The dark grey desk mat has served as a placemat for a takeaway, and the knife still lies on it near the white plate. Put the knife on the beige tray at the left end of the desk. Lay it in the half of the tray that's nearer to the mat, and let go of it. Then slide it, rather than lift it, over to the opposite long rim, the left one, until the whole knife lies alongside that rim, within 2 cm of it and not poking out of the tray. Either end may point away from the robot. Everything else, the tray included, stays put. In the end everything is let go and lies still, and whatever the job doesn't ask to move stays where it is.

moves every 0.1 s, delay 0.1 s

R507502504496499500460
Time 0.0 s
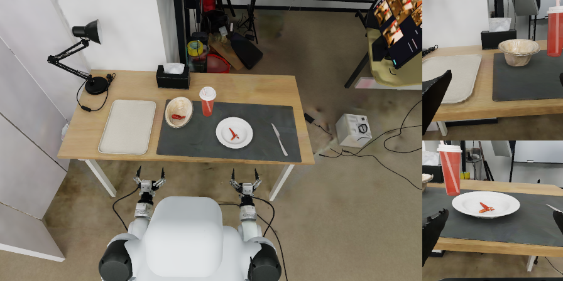C558 R548766381500498600600495500102e551768215 L438765381504500600600508496101e432767215

R514503509492498499460
R524499515490498498460e547508520
R529498518489498498463e557508527
R530498520488497496475
R531498520488497497486
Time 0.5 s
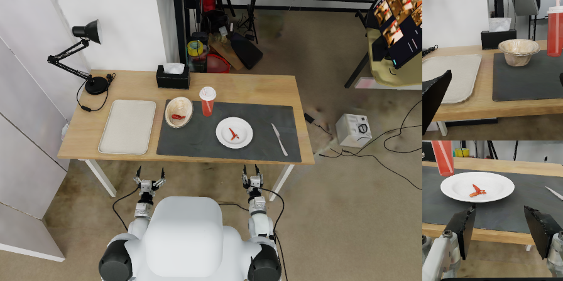C558 R557770386497518598600495504046e566770222 L438765381504500600600508496101e432767215

R533497520488498497495
R534499520488498497500e548499541
R533499521488498497500e583470539
R534502521487498496500
R533505519486497496500
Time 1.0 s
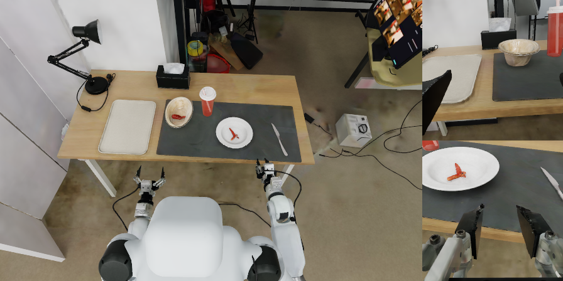C558 R571771395492540591599495510037e593766241 L438765381504500600600508496101e432767215

R534506519486497496500
R536505520487498496500
R536505520487498496500e543426539
R535507519486498497500e534424539
R536506519486498497500
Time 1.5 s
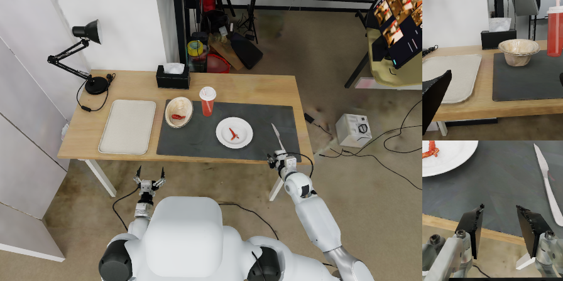C558 R586775404489562578598495518037e625732259 L438765381504500600600508496101e432767215

R537506519486498497500
R537506520486499497500e507449537
R540509519489498498500e503458534
R535506515490499498500e501458531
R535502511490501497500e500453529
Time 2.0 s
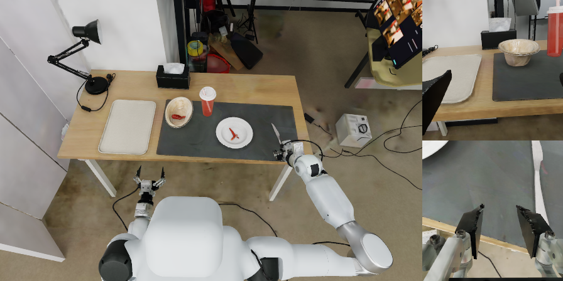C558 R594778411486574566597497524037e631711275 L438765381504500600600508496101e432767215

R543503513486501496500e495438540
R542502511487501496500e495441536
R550505513485501495500e491434545
R559505514484501493500e487431548
R567503514485502492500e484431548
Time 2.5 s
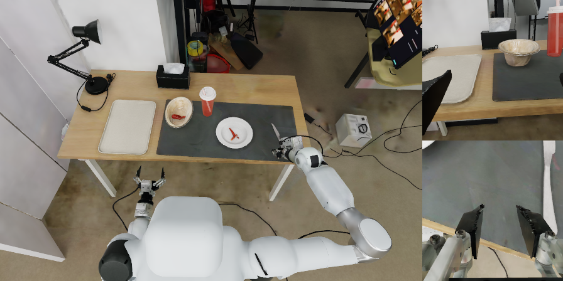C558 R593784414482580557596502528037e630703285 L438765381504500600600508496101e432767215

R570497513487503491500e483435542
R566495510490503491500e483443534
R553495508493503492500e485457526
R532499505496503495500
R509507501497501499500
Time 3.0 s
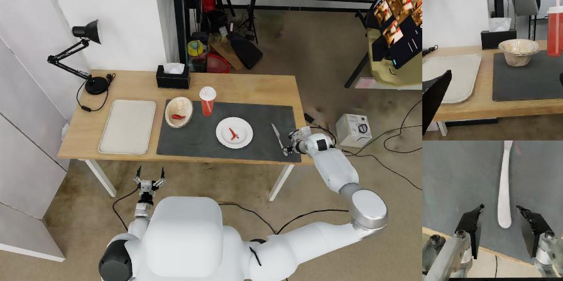C558 R610786417488589545596499527037e625685300 L438765381504500600600508496101e432767215

R502508500497500500500
R502508500497499500500e489485516
R502507501e488481517
R506503500
R504501500
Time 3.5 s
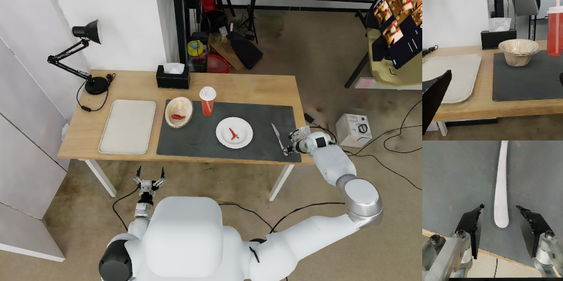C558 R611790417488591541596501528037e621680306 L438765381504500600600508496101e432767215

hold
hold
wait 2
R499502501499500500500
R499505501499501499500
R499506501
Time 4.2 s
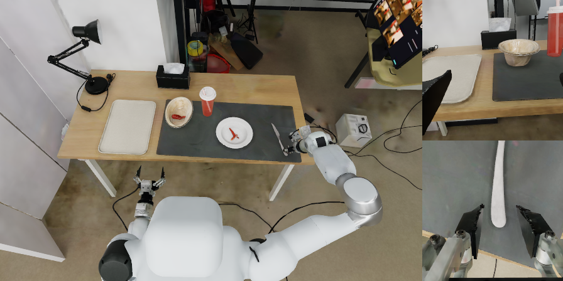C558 R611790418489591540596500527037e620679307 L438765381504500600600508496101e432767215

R498507500e491489510
R497508501500501500500e489487513
R502507499
R502507498
R500507500
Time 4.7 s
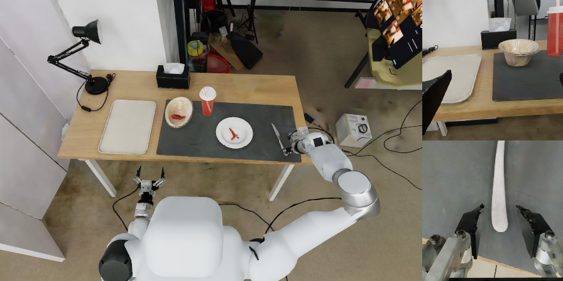C558 R611793418490591541597500525037e617676311 L438765381504500600600508496101e432767215

R499507500e491492511
R500507500e489490512
R502506499
R503507498
R501507499
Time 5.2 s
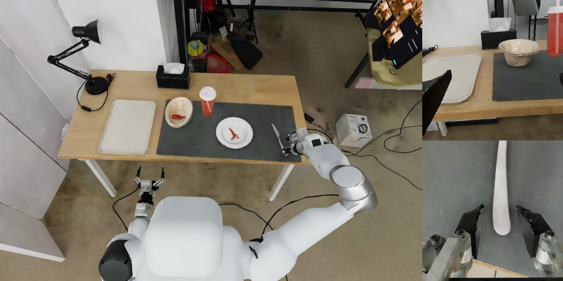C558 R610796419490591541597500526037e614674314 L438765381504500600600508496101e432767215

R501508499e494497508
R500500500
R500500500500500500500
hold
hold
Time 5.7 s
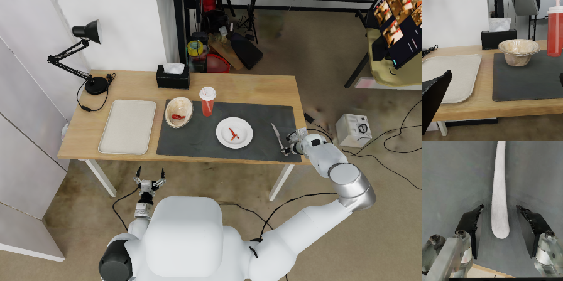C558 R610796420490590541597500525037e613673316 L438765381504500600600508496101e432767215

R500501499500500500464
R500501499500500500464
R500501499500500500475
R500501499500500500485
R500501499500500500485
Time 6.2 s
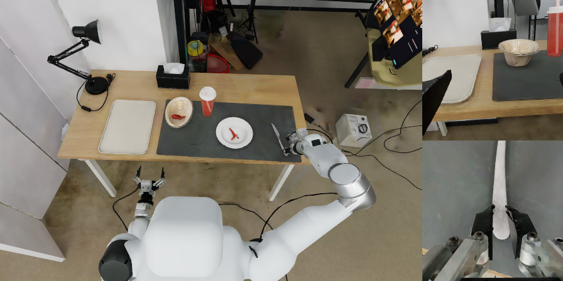C558 R610796420489590542597500525017e613673316 L438765381504500600600508496101e431767216

R500501499500500500485
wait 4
R500492500 L504500504498503501460
R500483500 L507500507497506502460
R497470501 L510497512497509503460e453504517
R494463503 L512498514496510504463e444504523
R486464504501495500490e489475497 L515497515496511504475
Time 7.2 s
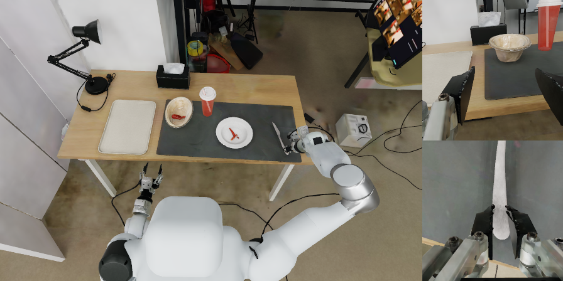C558 R610790419489591541597500525017e613670314 L441766384513506599599510487056e421768220

R479468504501491500490e484474503 L516497515496511503486
R473476504500488499490 L513497516496510504500
R470482504500486499490 L512498516495510504500e472507531
R466489504500485500490 L512499516495510504500e472505533
R464492506501485500490 L512499517496510504500
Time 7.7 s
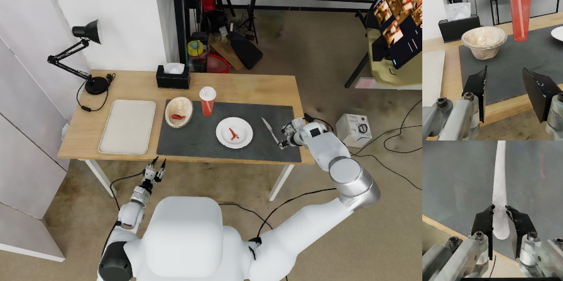C558 R597778420482591538590500543017e607661315 L449766391531516594593514467037e405771234

R463496506501485500490 L512500517495510504500
R463498504500485499490e483494516 L513500516495511504500
R464499504500485499490e482495517 L514499516496511503500
R465499505500485499490 L513500516495510503500
R466500505500486500490 L513501516495510504500e474492542
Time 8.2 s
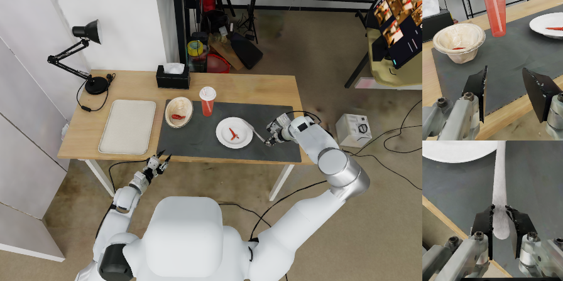C558 R578777421472591532576500565017e600659322 L456766399547527584584516448037e394772252

R464500506501485500490 L513500516495510504500e472488543
R464499506501485500490 L512502516495511504500
R464499505500485499490 L513501516495511504500
R464499506500485499490e489507514 L511501517495510504500
R463499506501485500490e490509514 L512500517495510503500e482481544
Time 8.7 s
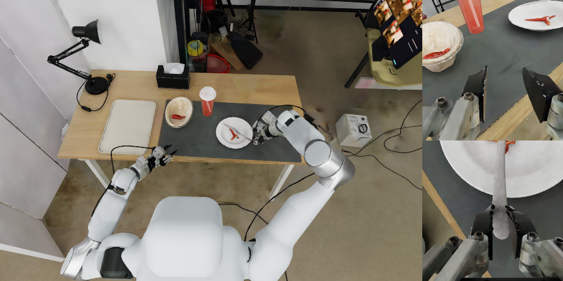C558 R560778423465591523556500583017e593660330 L464766406560537571571516432037e383767273

R462499506501486501490 L512501517494510504500e481477544
R463499505501486500490 L511502517494510505500
R464499506501485500490 L512501517495510504500
R464500506500485500490 L511502517495510503500
R464500506500486499490 L511503517495510504500e495477541
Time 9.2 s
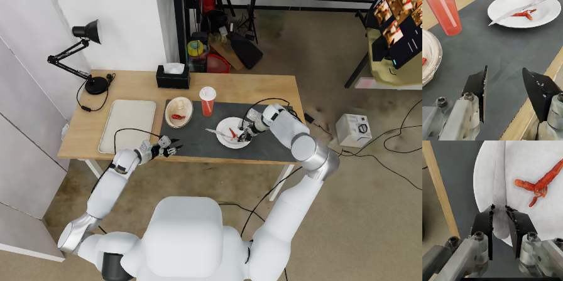C558 R542778424460591513532501595017e585663338 L471766413569548554556512418037e379759295

R463499506501486499490e482512516 L512503517495509504500e497475541
R463499506501485500490e483514515 L511503516495510504500
R462499506501485501490 L512503516494510503500
R463499507501485500490 L512503517495510504500
R464499506500486500490 L512504516495509504500
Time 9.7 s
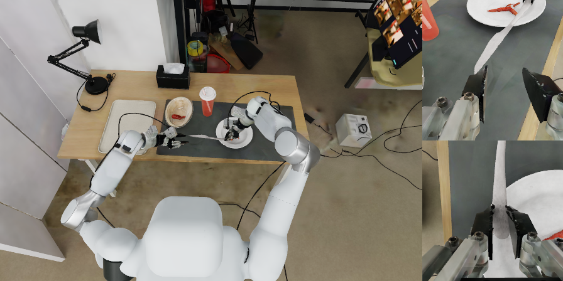C558 R524779426458591502506501600017e575669346 L479768419574556536539507408037e380750314

R478499506501492500490 L507503511497505502500e504482523
R482499506501493500490e492513507 L505503509497504502500e503483519
R482499505501492500490e491515508 L505506508497505503500
R476498505501492501490 L508503508497506502500
R483498503500494500490 L505504506498504502500
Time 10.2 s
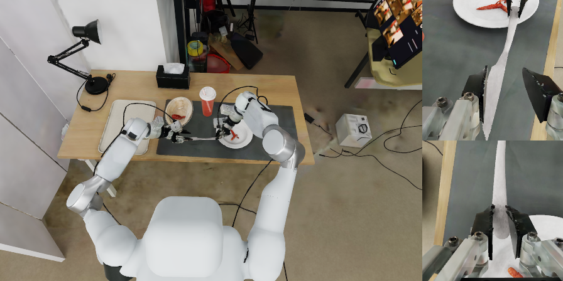C558 R513779427458591495489500599017e567675351 L484770424575561523527503404037e385743326

R488498504500496500490 L502503505499502501500
R490499504501497500490 L503504502499502501500
R490499503501497500490e497508503 L503504502498502501500e501489508
R490499502501497500490e498509503 L504503502499502501500e500488508
R489498502500497501490 L501503503499502501500
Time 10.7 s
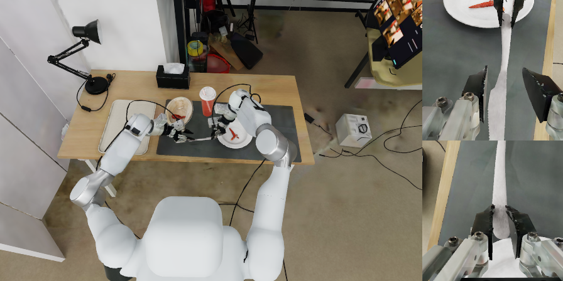C558 R507779428459591492482500598017e563678353 L486771425575563518522501403037e388740331

R492498502 L501503502
R491498503501497500490 L503502502499502501500
R494498502 L502501501
R497499502 L501500501
hold
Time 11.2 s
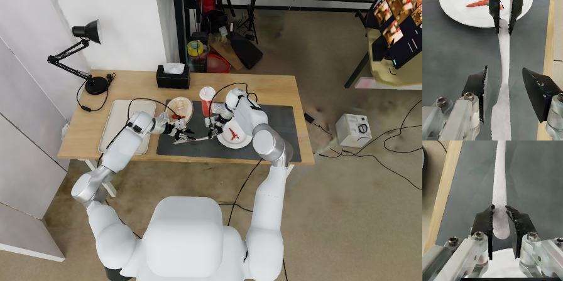C558 R504779428459591491478500598017e561680354 L487772425575564515520500402037e389738334

hold
R499498501
R499498501
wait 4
L505506501500500500494
L509511501500499500494
L508511500500500500495
L506511498
L506508500
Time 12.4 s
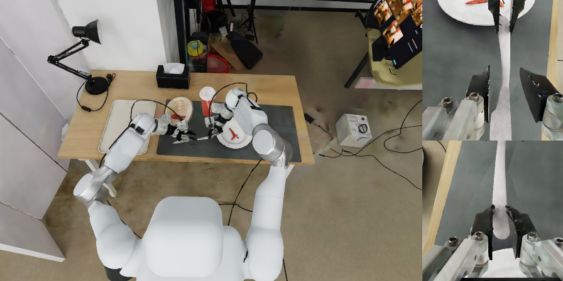C558 R504779428459591491478500598017e560681354 L489775426575565515520500402031e390739334

L507509500
L506508500
L504507500500499500500e498497500
L504507500e498496500
L504506499
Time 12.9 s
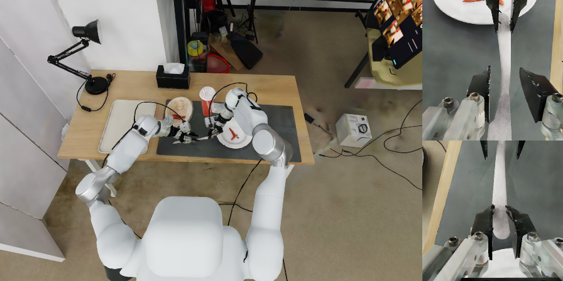C558 R504779428459591491478500598017e560681354 L492779426575565516521500402031e392739335

L505502500
L504501499500500499470
L501500500500500499470
L500500500499500499480
L500500500499500500490
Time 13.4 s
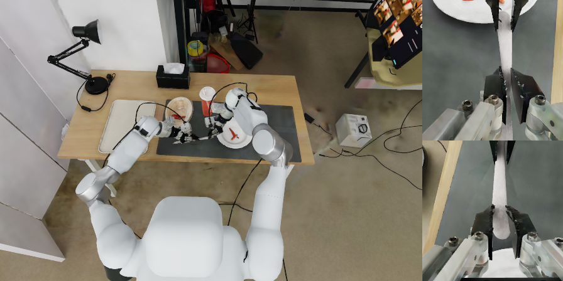C558 R504779428459591491478500598017e560680354 L493780426575564516521500402012e392739335

L500500500500500500490
L500500500500500500490
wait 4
R501500500500500500531
R501500500500500500531
R500500500500500500526
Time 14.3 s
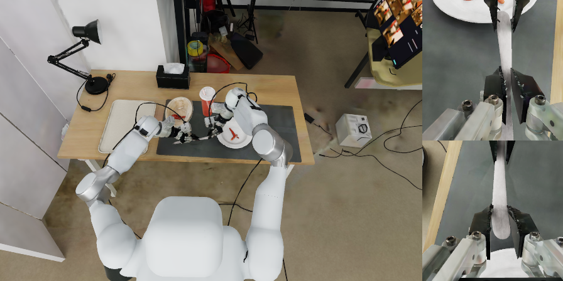C558 R504779428459591491478500598028e560680354 L493780426575564516521500402012e392739335

R500501500500500500509
hold
hold
hold
hold
R502489500500500500540 L494500498
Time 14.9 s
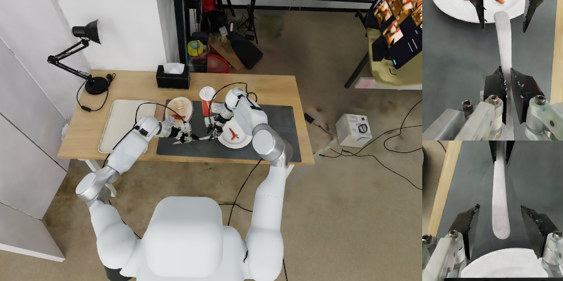C558 R504779428459591491478500598046e561680354 L493780426575564516521500402012e391739334

R503477499500500500540 L487500497
R511469499500501500540 L475499495500499500490
R517469498500501500526 L470497493500498499490
R525476496500500500515e523490491 L467496493500493499490
R530481495500500500506e526493491 L468497493500489500490
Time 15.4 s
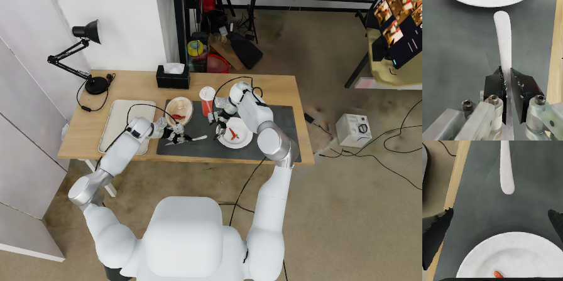C558 R509768428460591491478500598096e564675352 L482780425574565518524500403012e385738329

R531484494 L469497492500488500490
R531485493 L470496491501488499490
R526489494 L469497493501487500490e476493470
R520492496 L469498494500487500490e477490472
R510497497 L469499496500488500490
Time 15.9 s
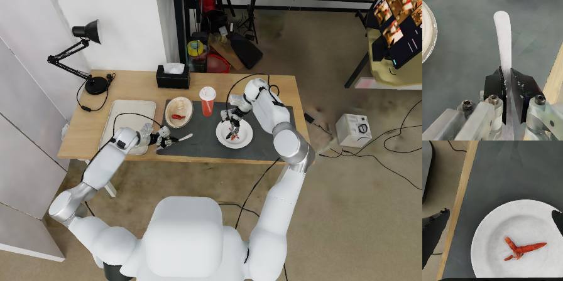C558 R523761425459591491479500598100e575671347 L464779423568564536546500411011e373738314

R504499498 L469501497500488500490
L468500501500487500490
L468500503500487500490
L468501505500488500490e488488484
L468502507500488500490e489486487
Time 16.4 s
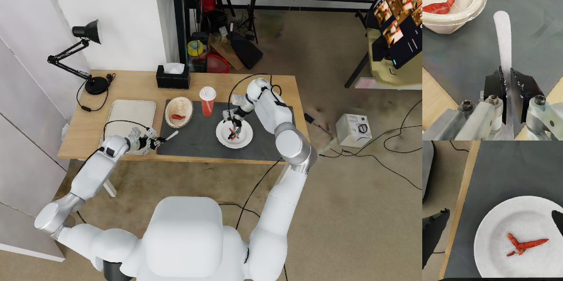C558 R525760424459591491478500598100e576671346 L447780424558565550566500425011e366735303

Re495496500 L469503511500487500490
Re494495500 L471502513500487500490
L472505514500487500490
R498500500 L471504518500487500490e498495499
L472506520500487499490e499495504
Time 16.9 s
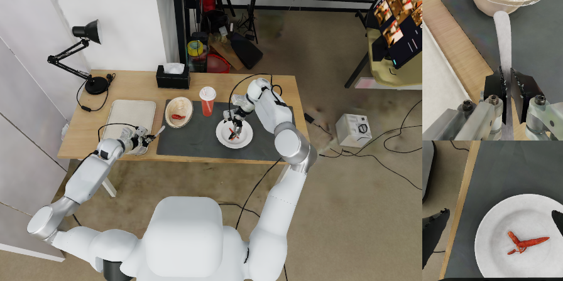C558 R525760424459591491479500598100e575669346 L431782431544564562582500442011e363733300

L472506523500486500490
L474506525500486500490
L479505525500487500490
L478505527500487500490e507501515
L479505528501487500490e507499518
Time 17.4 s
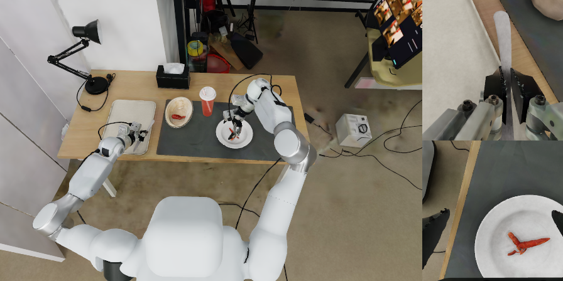C558 R525760424459591491478500598100e575669346 L419785443528565571593500463011e366735304

L479506530501486500490
L483508528500487499490
Re495496500 L490504518500492499490
Re494496500 L489500516500493500490e504494514
L489501518500492500490e505491516
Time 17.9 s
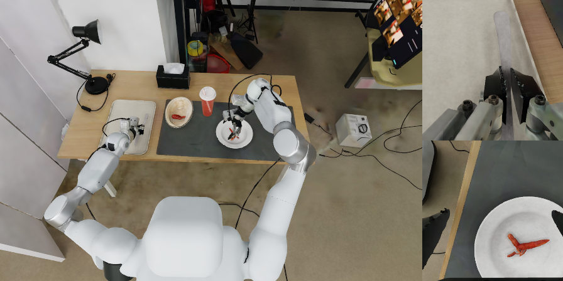C558 R525760424459591491478500598100e574669346 L411789454514564575598500482011e371738312

L491502518500493501490
L493503513500495500490
L494502510500496500490
L494501509500496500490e502492509
L496499509500497500490e500489509
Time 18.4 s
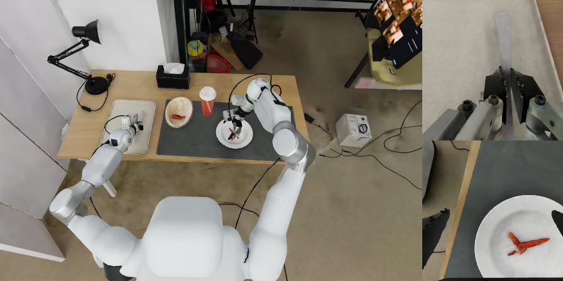C558 R525760424459591491478500598100e573668346 L407791461506565576600500492011e374737317

L494499508501497500490
L494500507501497500490
L497502506500498500490
L497501506500498500490e502492508
L497499505e500491506
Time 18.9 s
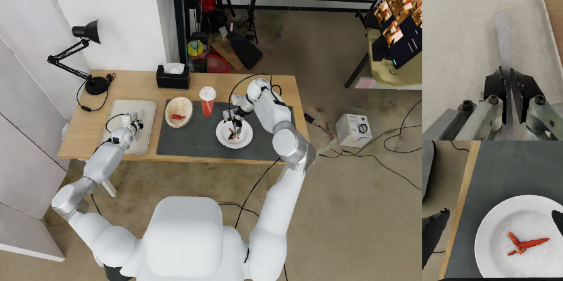C558 R525760424459591491478500598100e573668346 L406791464503564576600500497011e375735320

L498498502
L498498501
hold
hold
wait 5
L500503500
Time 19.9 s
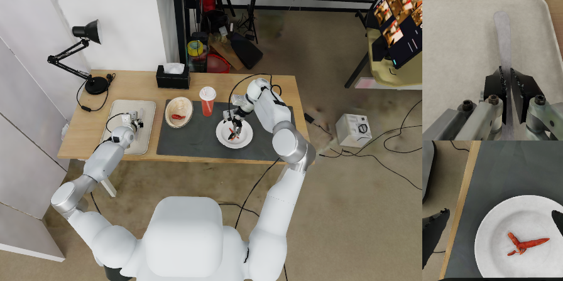C558 R525760424459591491478500598100e573668346 L405791465502564577600500497011e375733322

L499506500500499500490
L500507500
L502509500
L501510500499499500490e501496504
L501510499e500494504
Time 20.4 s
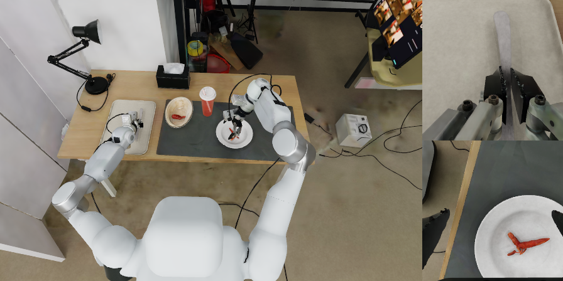C558 R525760424459591491478500598100e573668346 L404793466501564577600500499011e375733322

L501506500
L500504501
L500505500
L502506500
L503507499
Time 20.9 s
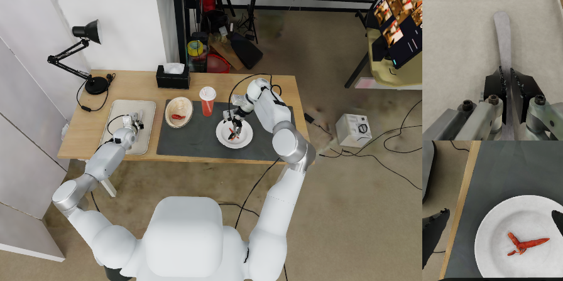C558 R525760424459591491478500598100e573668346 L404795466500564577600500500011e376732323

L502508499e500496502
L502508499e500495502
L500500500500500500490
L500500500
hold
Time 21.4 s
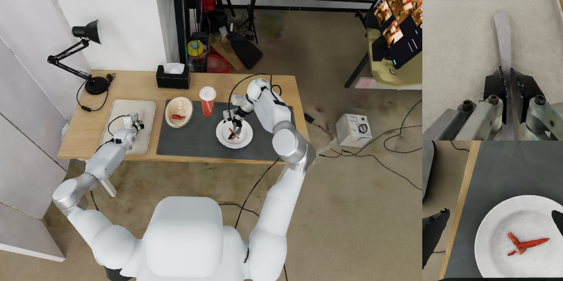C558 R525760424459591491478500598100e573668346 L404796466500563577600500500011e376731324

L501501499
L501501499500500500524
L501502500500500500524
L502502499500501500520
L502502499500501500507
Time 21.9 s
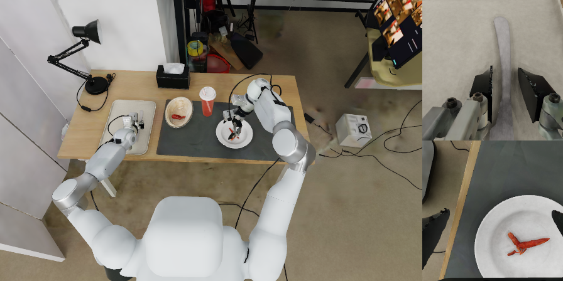C558 R525760424459591491478500598100e573668346 L404796467500563578600500500030e376731324

hold
hold
hold
hold
L497499502499500506518
L494498503499501511518
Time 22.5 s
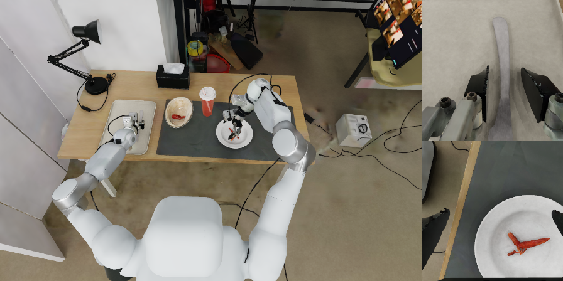C558 R525760424459591491478500598100e573668346 L404796467499563578600501500036e376731324

L494497504499501512513
L496498503500500507500
L496498503500500507517
L494497504500501510517
L494497505500501512512
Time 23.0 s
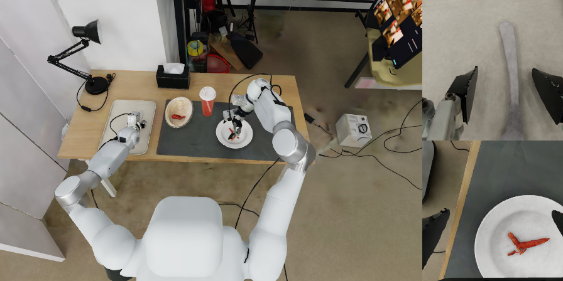C558 R525760424459591491478500598100e573668346 L402794468490562578598518498060e377729327

L496497504500500509500e504491509
L498499502500500504500e501491506
L498499501
L498500501
L498500501
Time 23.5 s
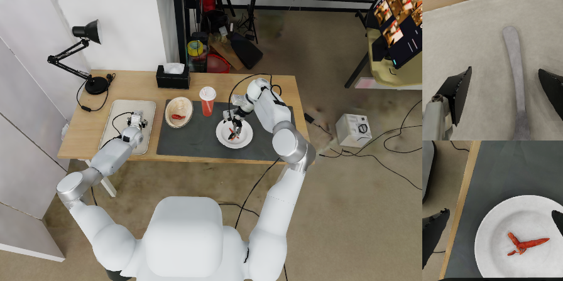C558 R525760424459591491478500598100e573668346 L401794469484561578596528497068e379727329

L497500500
hold
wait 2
L495500500
L491500499
L480499499
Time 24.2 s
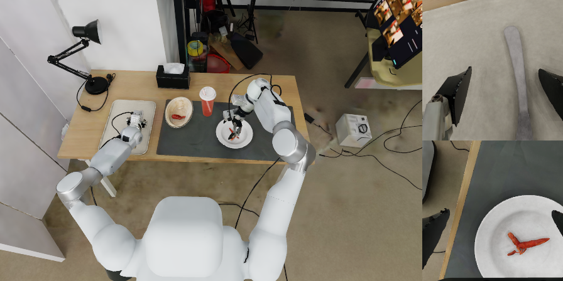C558 R525760424459591491478500598100e573668346 L400794469485561578596527497068e378727329

L473499500
L466499501
L464500501
L462500500
L461499500
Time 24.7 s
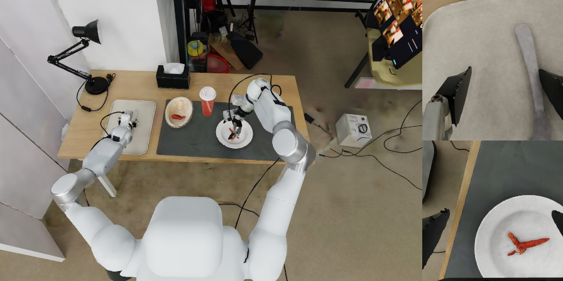C558 R525760424459591491478500598100e573668346 L387794470485561578596527497068e375725326

L461499500
L462499500
L462499500
L463500500
L475500500
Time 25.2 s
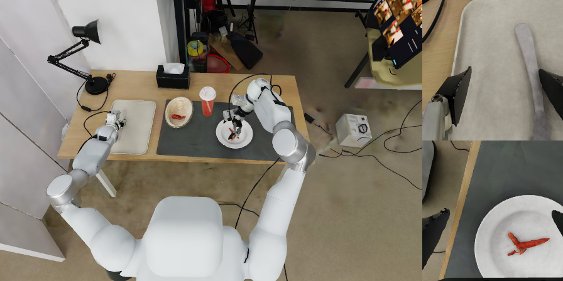C558 R525760424459591491478500598100e573668346 L370794470485561578596527497068e373723324

L479499500
L482499500
L480499500
L485499500
L488499500
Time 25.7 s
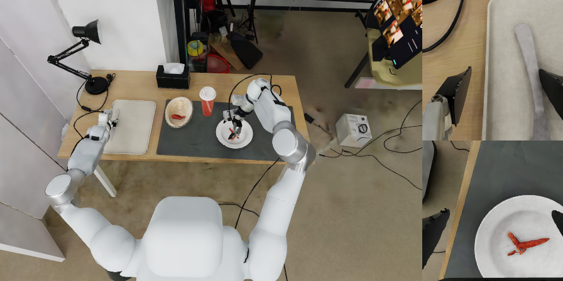C558 R525760424459591491478500598100e573668346 L361794470485561578596527498068e373722324

L490500501
L490500501
L491499500
L494499500
L494499501
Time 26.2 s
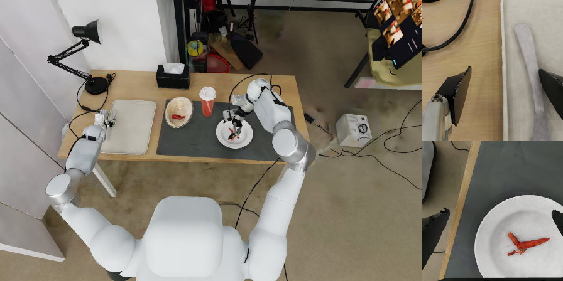C558 R525760424459591491478500598100e573668346 L357794470485561578596527498068e373722325

L492499501
L494500500
L497500500
hold
hold
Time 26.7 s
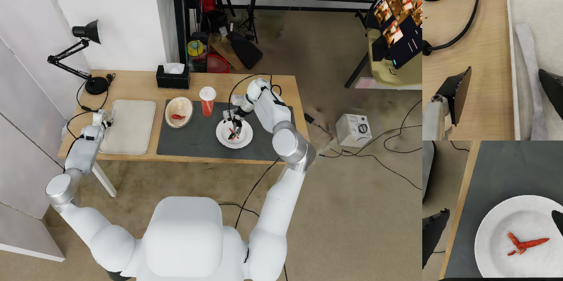C558 R525760424459591491478500598100e573668346 L354794470485561578596527498068e373722325

hold
L504498501
L509497501
L513489499
L516480497
L513464491501501499532
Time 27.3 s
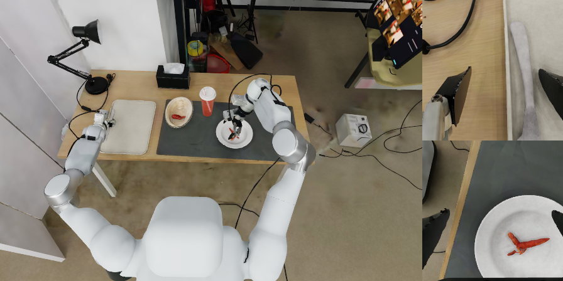C558 R525760424459591491478500598100e573668346 L356792469483562577596528498068e371721323

L511454485501501499532
L507452479502501499524
L509455477502501499508
L508474486
L509487499
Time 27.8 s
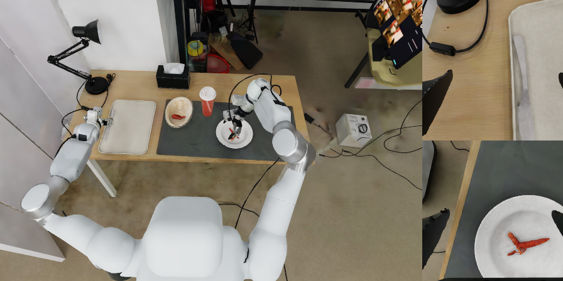C558 R525760424459591491478500598100e573668346 L357774459483562577596528499100e363714312

L507497503
L504497502
L503497501
L503497501
L502498501
L501498501
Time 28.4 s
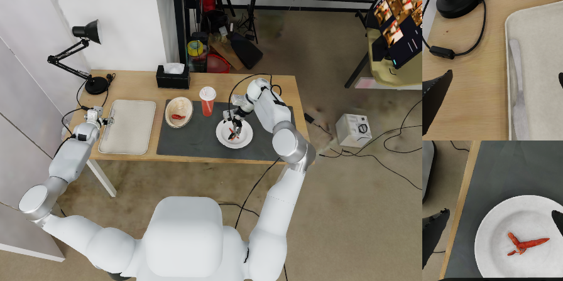C558 R525760424459591491478500598100e573668346 L359773459484561577596528498100e362713311

hold
hold
hold
hold
hold
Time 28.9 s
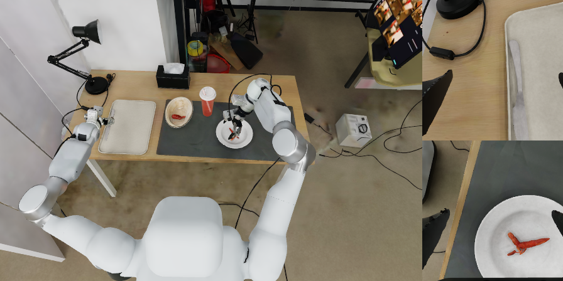C558 R525760424459591491478500598100e573668346 L359773459484561578596527498100e362713311

hold
hold
hold
hold
hold
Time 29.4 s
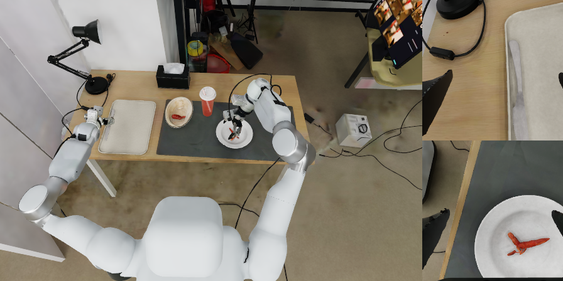C558 R525760424459591491478500598100e573668346 L359773459484561578596527498100e362713311

hold
hold
hold
hold
hold
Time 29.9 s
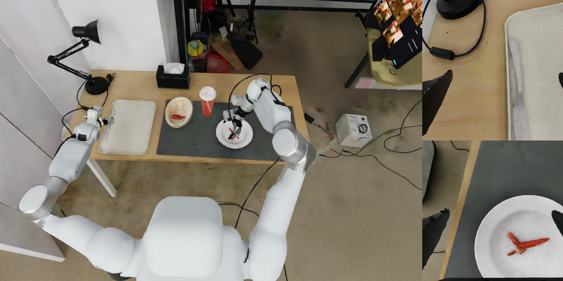C558 R525760424459591491478500598100e573668346 L359773459484561578596527498100e362713311

done
